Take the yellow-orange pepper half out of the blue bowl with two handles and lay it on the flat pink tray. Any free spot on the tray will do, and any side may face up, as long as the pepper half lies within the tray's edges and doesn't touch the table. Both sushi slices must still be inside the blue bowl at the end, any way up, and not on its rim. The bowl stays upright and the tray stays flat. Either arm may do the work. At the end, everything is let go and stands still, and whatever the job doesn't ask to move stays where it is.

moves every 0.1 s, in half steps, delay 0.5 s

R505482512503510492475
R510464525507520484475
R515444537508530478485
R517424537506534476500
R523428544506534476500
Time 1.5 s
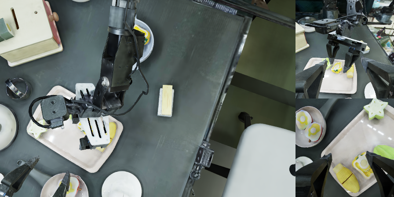C580 R459698263452579461471528592061 L455666245546527585589489456061

R525432546504534474500
R524442552504534474500
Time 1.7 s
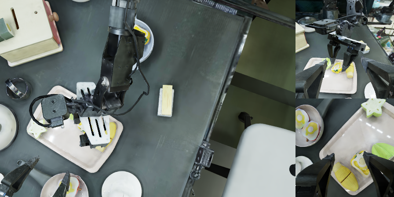C580 R460699265454581465475526593045 L455666245546527585589489456061

R524450556504536474500
R522458560506538476500
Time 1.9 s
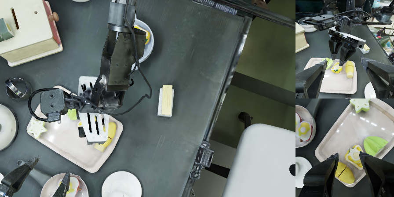C580 R462696269456586473485523596037 L455666245546527585589489456061

R520464564506538476500
R519474566506538476500
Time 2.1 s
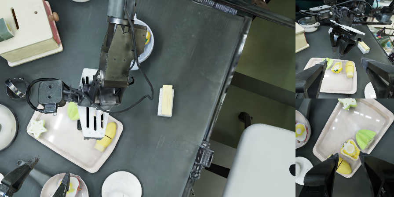C580 R464692273460590480497520598036 L455666245546527585589489456061

R521484570508538474500
R521488572508538474500
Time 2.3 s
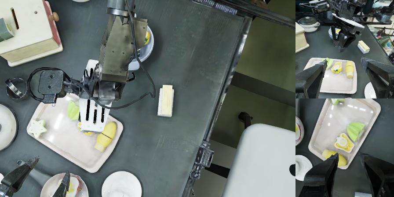C580 R468688278466593487507517598036 L455666245546527585589489456061

R521490574510538475500
R523492574510538475500
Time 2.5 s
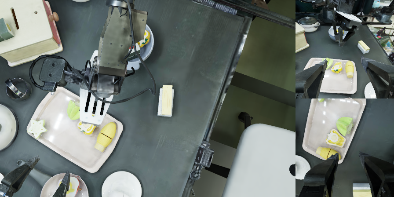C580 R470686283471596493519513597036 L455666245546527585589489456061

R525492574510538473500
R525492572510538473500
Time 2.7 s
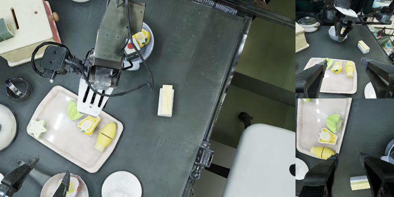C580 R473685288478598498530509595036 L455666245546527585589489456061

R525494572510538473500
R525496572510538475500
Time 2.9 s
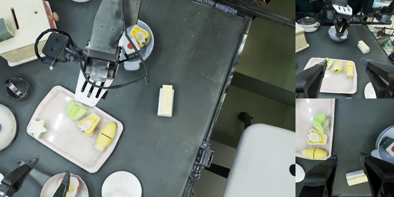C580 R475684294486599503540503591036 L455666245546527585589489456061

R527500572510538475500
R527506572512538473500
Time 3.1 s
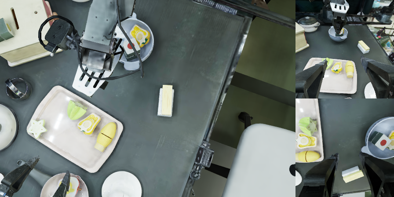C580 R478684300494600507550497587036 L455666245546527585589489456061

R527508570512536473500
R517506547507526480500
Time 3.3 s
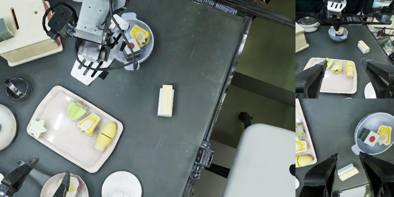C580 R481684306503599511558490581036 L455666245546527585589489456061

R515512537507524484500
R516520533507524484500
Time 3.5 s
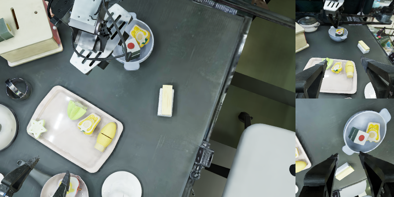C580 R483684312511599513565483574036 L455666245546527585589489456061

R514524531507524484500
R506516525505520488500
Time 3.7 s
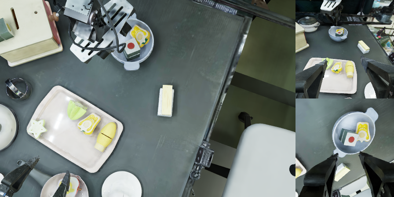C580 R486684318520597515571475566036 L455666245546527585589489456061

R503516516505516490500
R503516512503512492500
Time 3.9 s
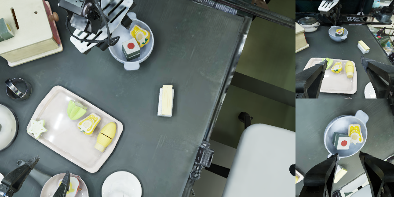C580 R487685322526595515574470561036 L455666245546527585589489456061

R503518510503510492500
R501518510504510494500
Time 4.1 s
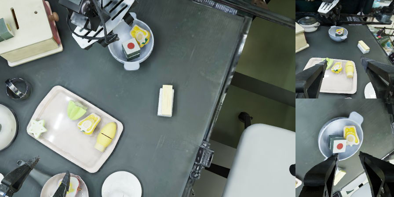C580 R489687325531594516575466556036 L455666245546527585589489456061

R501520510504510494500
R501520510504508494500
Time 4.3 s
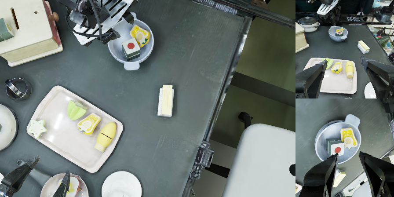C580 R489688327534593516577463552036 L455666245546527585589489456061

R501520510505508492500
R499514508502508494500
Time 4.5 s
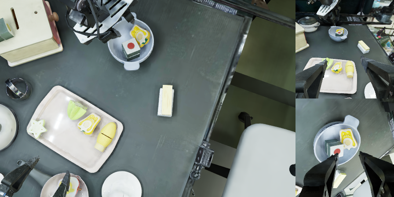C580 R490689327536592515577462550036 L455666245546527585589489456061

R500508506502506496500
R500504504
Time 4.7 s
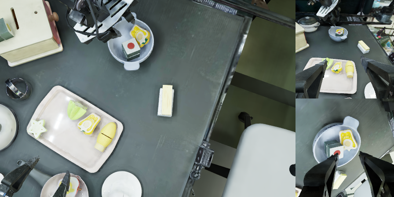C580 R490690328537592515578461549036 L455666245546527585589489456061

R500504504
R500502504
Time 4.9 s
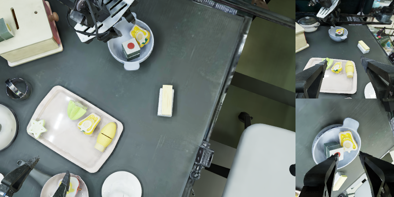C580 R490692328538591515578460548036 L455666245546527585589489456061

R500502504
R500502504
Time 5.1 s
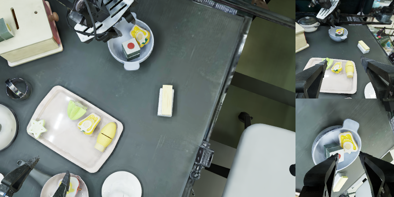C580 R490693329539591514579459546036 L455666245546527585589489456061

hold
hold
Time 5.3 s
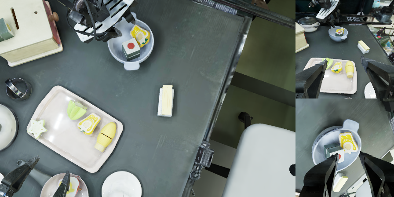C580 R490693329539591514579459546036 L455666245546527585589489456061

hold
hold
hold
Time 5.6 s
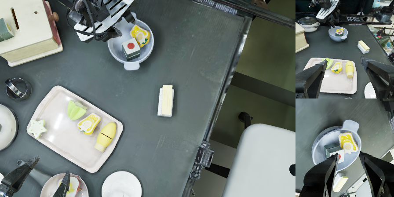C580 R490693329539591514579459546036 L455666245546527585589489456061

R504514506500494500500
R507526513500488500500
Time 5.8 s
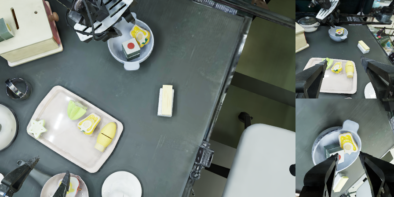C580 R490693329540591514579458545036 L455666245546527585589489456061

R509534515500484500500
R511536515500482500500
R509524509500486500500
R508524503500492502500
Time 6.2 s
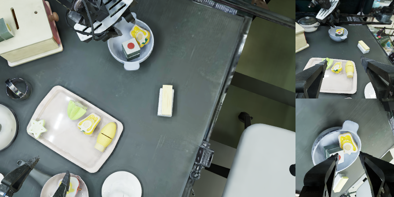C580 R490693329540590515579458545036 L455666245546527585589489456061

R506524500
R504520498
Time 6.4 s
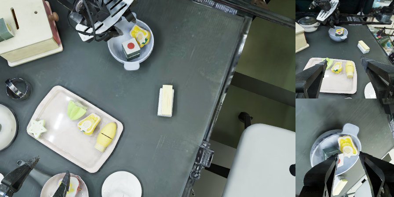C580 R491696331540590516577457547036 L455666245546527585589489456061

R506516498
R508516499
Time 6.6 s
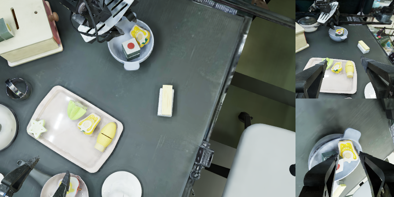C580 R491698332540590518575457550036 L455666245546527585589489456061

R510516499
R510518499
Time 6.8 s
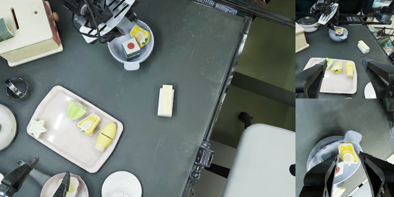C580 R492700332540590518575457551036 L455666245546527585589489456061

R508516497
R508518497
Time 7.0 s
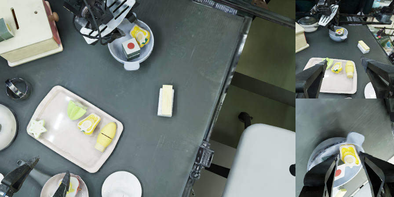C580 R492702332539590518575457550036 L455666245546527585589489456061

R506512498
R506506498
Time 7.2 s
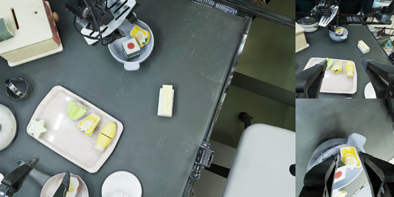C580 R492703333539590518575457551036 L455666245546527585589489456061

R504504498
R506502500
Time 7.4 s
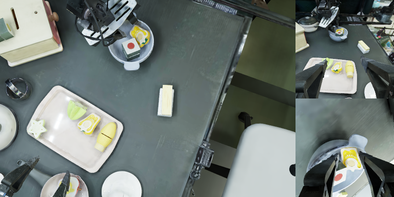C580 R492705333539590518575457551036 L455666245546527585589489456061

R504502498
R504502500
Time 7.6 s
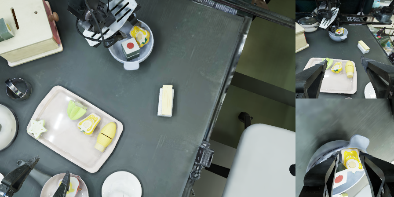C580 R492706332539590518575457551036 L455666245546527585589489456061

hold
hold
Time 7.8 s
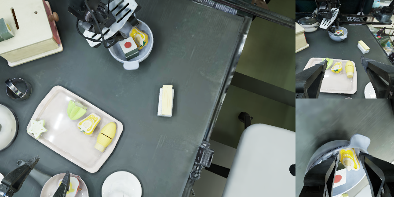C580 R493706332539590518575457551036 L455666245546527585589489456061

hold
hold
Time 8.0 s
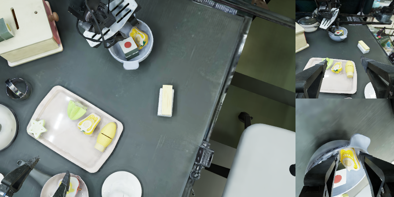C580 R493706332539590518575457551036 L455666245546527585589489456061

hold
R500506500
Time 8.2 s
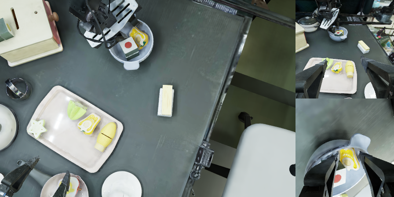C580 R493706332539590518574457552036 L455666245546527585589489456061

R500512496
R500510496
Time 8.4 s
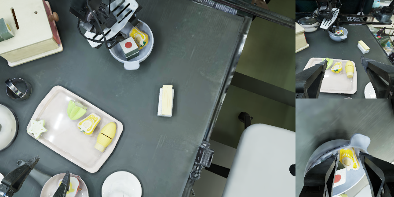C580 R493706332539590518574457552036 L455666245546527585589489456061

R502510494
R503512492
R500510494
R501508490
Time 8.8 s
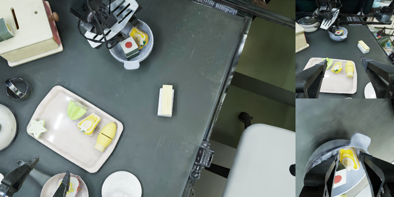C580 R493707332539590519574458552036 L455666245546527585589489456061

R503506486
R505504488
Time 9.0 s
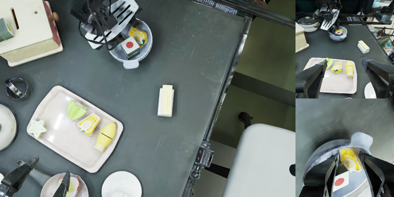C580 R493708332539590519574457552036 L455666245546527585589489456061

R501500488
R497498490
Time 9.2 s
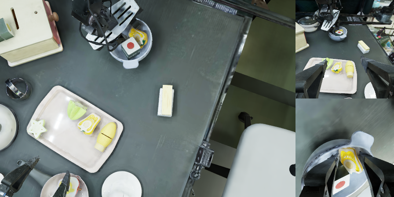C580 R494709332539590519574457552035 L455666245546527585589489456061

R497496490
R497498492
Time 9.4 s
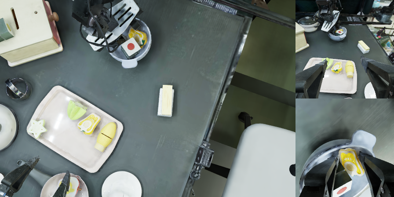C580 R494710331539590519574457552035 L455666245546527585589489456061

R497496490
R497496492
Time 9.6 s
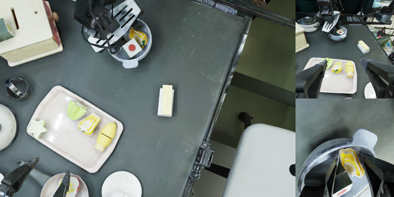C580 R494710331539590520573457553035 L455666245546527585589489456061

R496498494
hold
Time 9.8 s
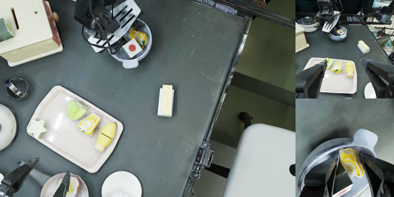C580 R495710331539590520573457553035 L455666245546527585589489456061

hold
hold
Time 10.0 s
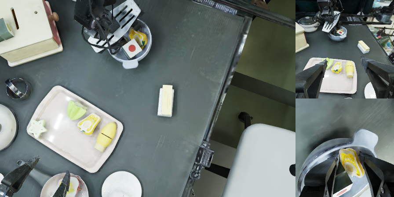C580 R494710331539590520573457553035 L455666245546527585589489456061

R500498500500500500465
R500500500500500500465
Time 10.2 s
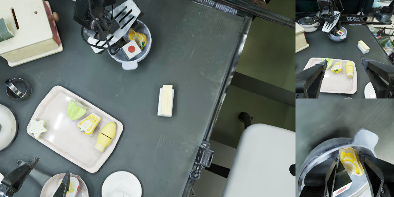C580 R494710330539590519574457553035 L455666245546527585589489456061

R502502502500500498476
R502502502500500498481
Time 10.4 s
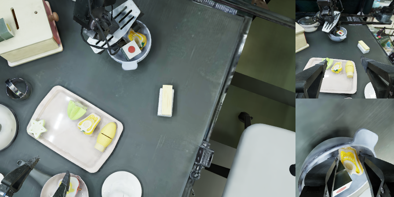C580 R494710330539590519574458553035 L455666245546527585589489456061

R500502502500500500481
R500502502500500500481
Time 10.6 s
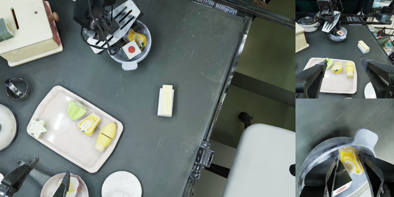C580 R494710330539590519574458553030 L455666245546527585589489456061

R500488502
R500472502
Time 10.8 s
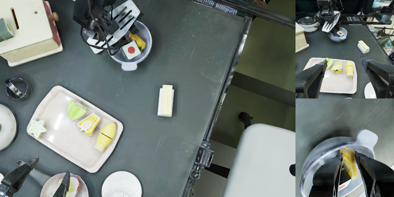C580 R494710330539590519574458553020 L455666245546527585589489456061

R500458500
R498448496
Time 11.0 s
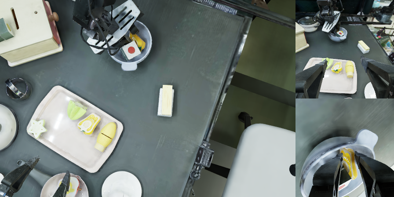C580 R494710330539590519574457553020 L455666245546527585589489456061

R496430496
R496414496
R496412496
R496420498
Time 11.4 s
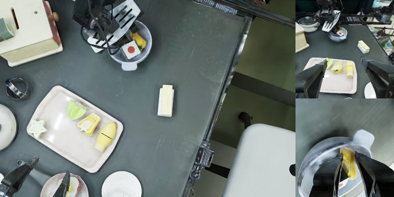C580 R495708330540590520573456552020 L455666245546527585589489456061

R494448498
R496472496
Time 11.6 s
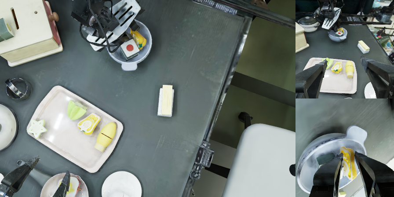C580 R495704330540590520573456552020 L455666245546527585589489456061

R496486496
R494490496
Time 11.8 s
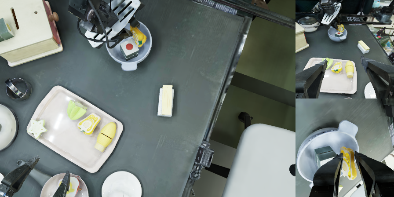C580 R495697330540590520573456552020 L455666245546527585589489456061

R496490496
R494490496
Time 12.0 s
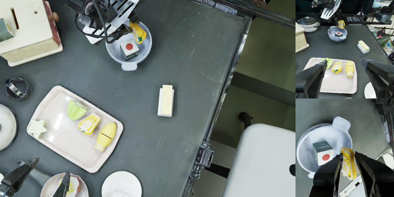C580 R495691330540590520573456552020 L455666245546527585589489456061

R496492498
R498496498
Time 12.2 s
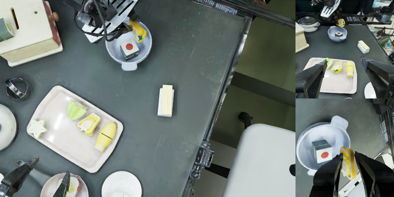C580 R495690330540590520573456552020 L455666245546527585589489456061

hold
hold
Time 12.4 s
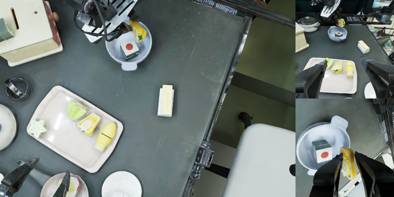C580 R495690330540590520573456552019 L455666245546527585589489456061

hold
R483498479496496504490
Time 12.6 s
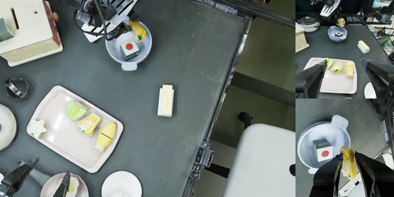C580 R494689330539590519573457552019 L455666245546527585589489456061

R467496456491494509490
R454498441489490513490
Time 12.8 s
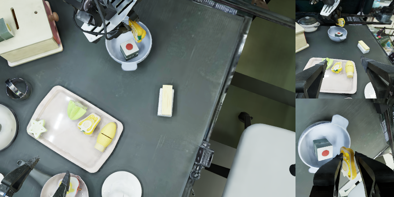C580 R494689330539590519574457552019 L455666245546527585589489456061

R451500432489490513490
R451502428487488513490
R467504450491490509490
R467506450491488511490
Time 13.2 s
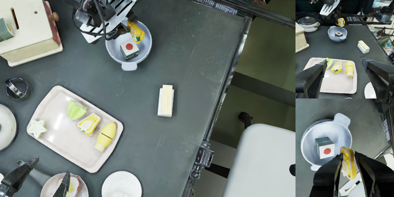C580 R493688327537591517574460553019 L455666245546527585589489456061

R462506443489488513490
R455506431487486515490
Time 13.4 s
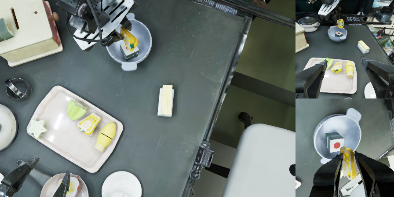C580 R488687322533593515575465556019 L455666245546527585589489456061

R464504445491488511490
R466504443491488511490
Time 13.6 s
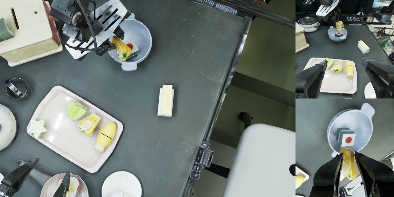C580 R484687317529595512575469559019 L455666245546527585589489456061

R460506437489486513490
R455506429487486515490
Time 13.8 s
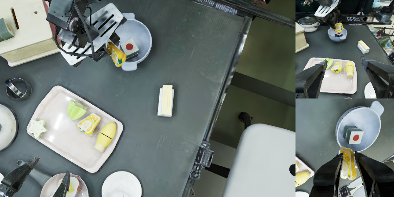C580 R481687313526596510575473561019 L455666245546527585589489456061

R466504443489488511490
R466502441489488511490
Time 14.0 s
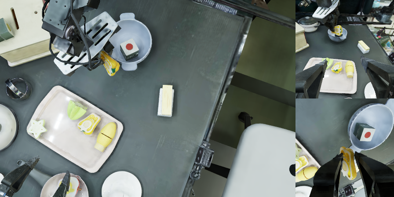C580 R477688307521597508574479564019 L455666245546527585589489456061

R460502435487486513490
R455502427487486517490
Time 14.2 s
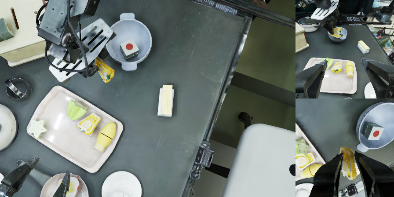C580 R474688303518598506573483566019 L455666245546527585589489456061

R466502441489488513490
R466502441489488513490
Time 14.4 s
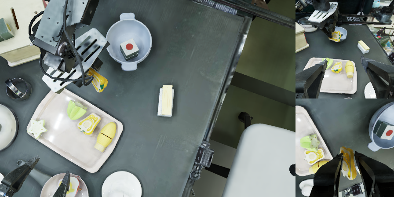C580 R470688297514599503572488568019 L455666245546527585589489456061

R462502435487486513490
R455502425487484517490
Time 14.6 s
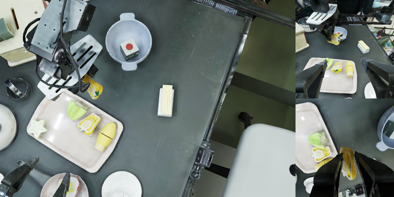C580 R466689293511599500571492570019 L455666245546527585589489456061

R466500441489488513490
R466512443489488513490
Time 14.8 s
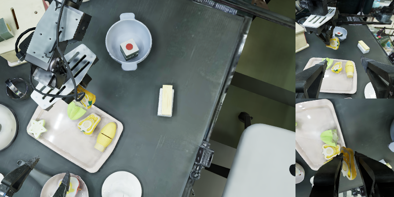C580 R462689288507600497569497572019 L455666245546527585589489456061

R464522437487486515490
R459530431485484519490
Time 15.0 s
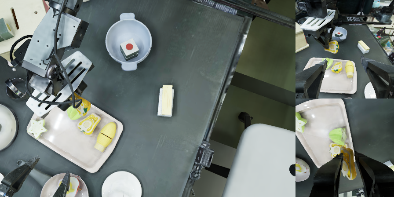C580 R459689283503600495567502574019 L455666245546527585589489456061

R470520448489488513490
R483532463489488513490
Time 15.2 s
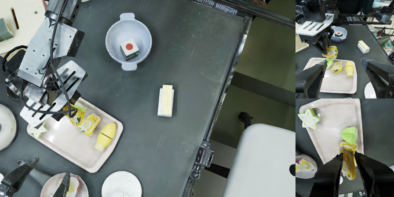C580 R455690278500600491565507576019 L455666245546527585589489456061

R490544473487488513490
R495554480487486513490
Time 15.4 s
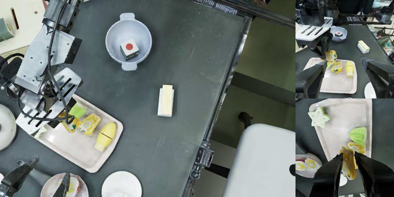C580 R452691273497599489563511577019 L455666245546527585589489456061

R501550486491488511490
R505542492495490510490
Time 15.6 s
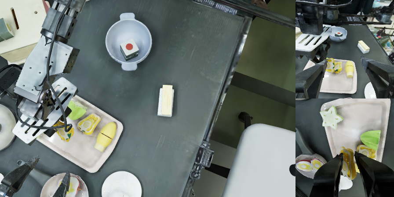C580 R448695268493599485560516578019 L455666245546527585589489456061

R506534494497492508490
R508530495498492506490
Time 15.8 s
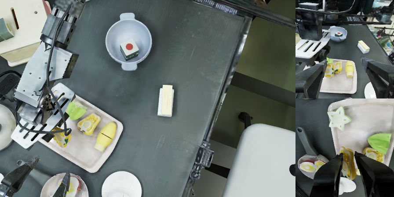C580 R446697266490598482558521579019 L455666245546527585589489456061

R506524496498494504490
R506516496500494502490
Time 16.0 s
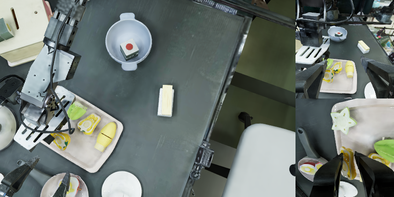C580 R445702264487597478556526579019 L455666245546527585589489456061

R506514496
R508516499
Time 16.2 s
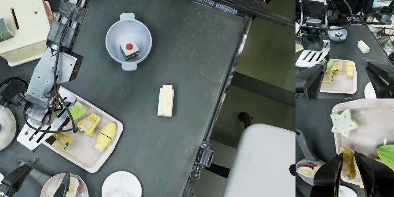C580 R445705264485596476554528579019 L455666245546527585589489456060

R506516496
R508516499
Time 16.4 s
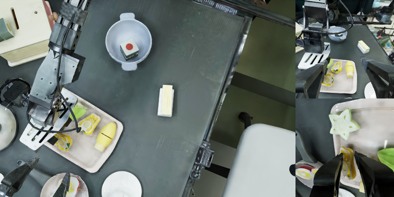C580 R445708264484596475553529580019 L455666245546527585589489456060

R508512499
R508506499
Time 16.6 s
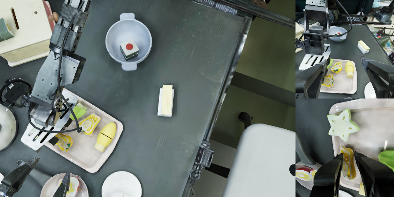C580 R445709264484596475553529580019 L455666245546527585589489456060

R508504499
R508504499
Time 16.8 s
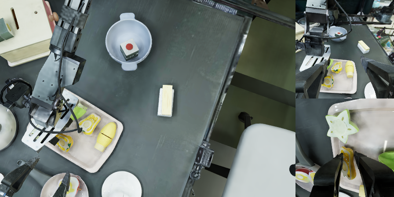C580 R445710263484596475553529580019 L455666245546527585589489456060

R508504501
R506502500
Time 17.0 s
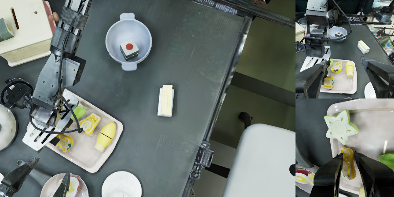C580 R445712263484596475553529580019 L455666245546527585589489456060

R508502501
R508504501
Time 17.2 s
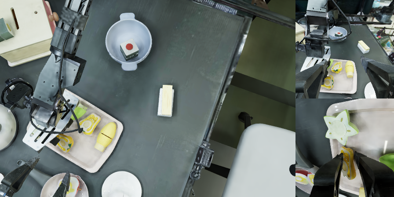C580 R445712263484596475553529580019 L455666245546527585589489456060

R508504501
R508502501
R508502501
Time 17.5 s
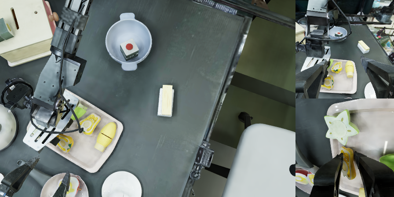C580 R445712263484595475552530580019 L455666245546527585589489456060

R506502500
R506502500
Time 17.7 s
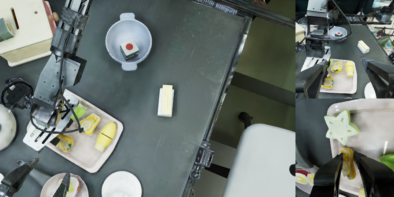C580 R445712263484595475552530580019 L455666245546527585589489456060

R506502500
R506502500
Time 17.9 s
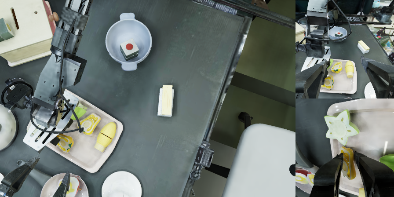C580 R445712263484595475552530580019 L455666245546527585589489456060

R506502500500500500516
R506502500500500500516
R506502498500500500513
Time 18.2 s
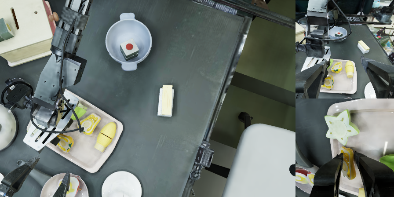C580 R445712263484595475551530580019 L455666245546527585589489456060

R500496496
R498496498
R498496498
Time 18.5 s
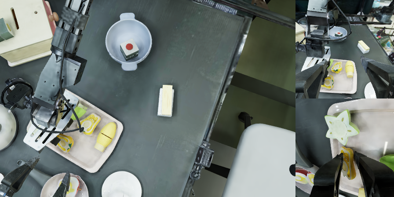C580 R445712263484595475551530581020 L455666245546527585589489456060

R498496498
R500472498
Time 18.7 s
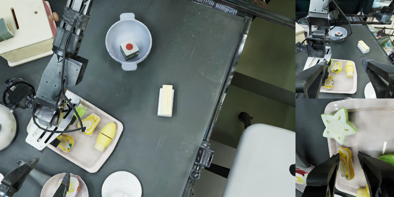C580 R446713264484596475550530581032 L455666245546527585589489456060

R500446498
R500410502
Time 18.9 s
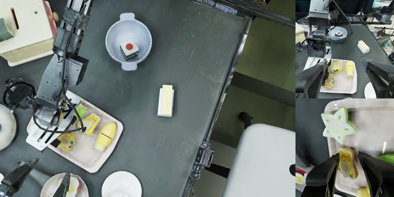C580 R446713264484596475550530581033 L455666245546527585589489456060

R494380502
R490376501494500504500
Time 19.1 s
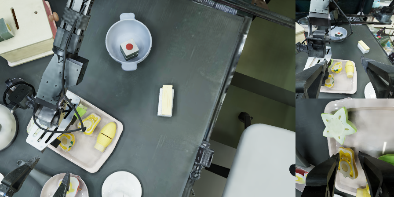C580 R446713264484596475550530581033 L455666245546527585589489456060

R490386503494500504500
R488422501494500504500
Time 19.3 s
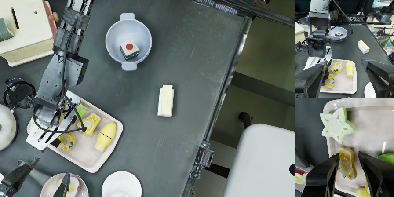C580 R447712264485596476551528582033 L455666245546527585589489456060

R486450497494500504500
R486470497494500504500
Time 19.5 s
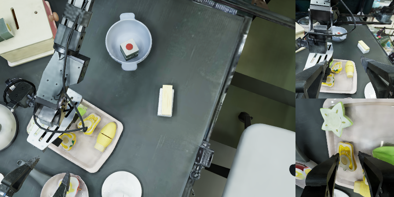C580 R448707265485596478551527582033 L455666245546527585589489456060

R484472497494500504500
R484472495494500504500
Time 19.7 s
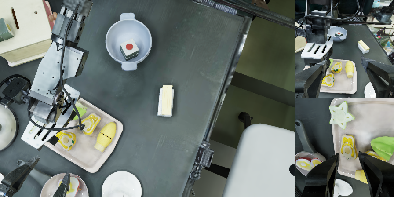C580 R448698265485596478551527582033 L455666245546527585589489456060

R484474497496502504500
R486478497
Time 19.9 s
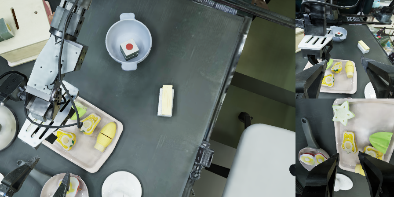C580 R449694266486596477551527582033 L455666245546527585589489456060

R488486499
R490492501
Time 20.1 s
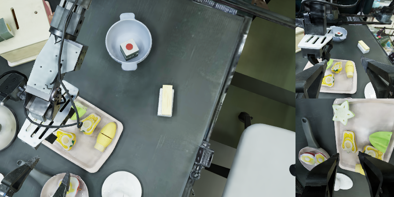C580 R449694266486596477551527582033 L455666245546527585589489456060

R492498503
R494498504
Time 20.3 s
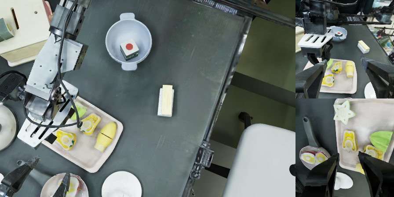C580 R449693265485596476551528582033 L455666245546527585589489456060

hold
hold
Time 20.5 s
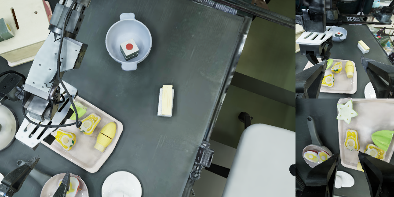C580 R448691265485596475550529581033 L455666245546527585589489456060

hold
hold
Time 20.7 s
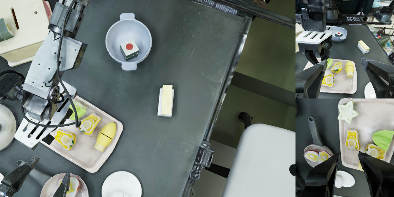C580 R448691265484596475550529581033 L455666245546527585589489456060

hold
hold
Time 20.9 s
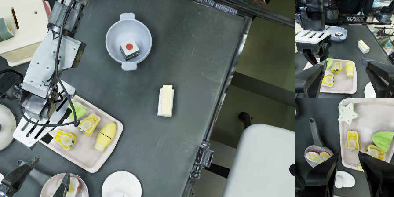C580 R447690265484596475551529581033 L455666245546527585589489456060

hold
hold
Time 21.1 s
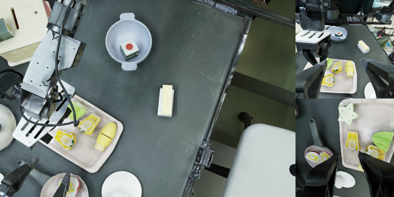C580 R447690265484596475551529581033 L455666245546527585589489456060

hold
hold
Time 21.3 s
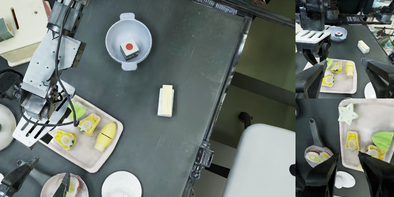C580 R447690265484596475551529581033 L455666245546527585589489456060

hold
hold
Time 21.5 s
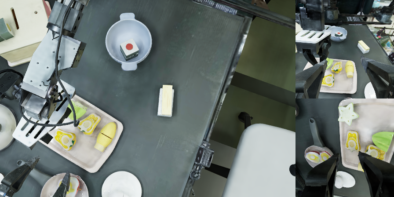C580 R447690265484596475551529581033 L455666245546527585589489456060

hold
hold
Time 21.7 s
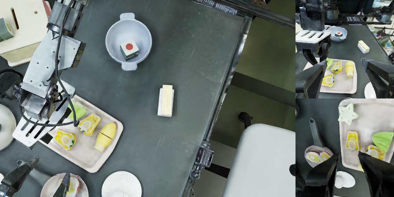C580 R447690265484596475551529581033 L455666245546527585589489456060

hold
hold
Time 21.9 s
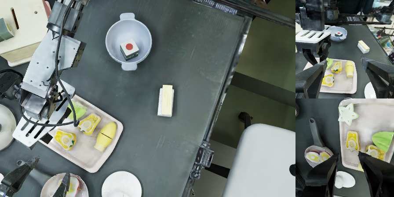C580 R447690265484596475551529581033 L455666245546527585589489456060

done
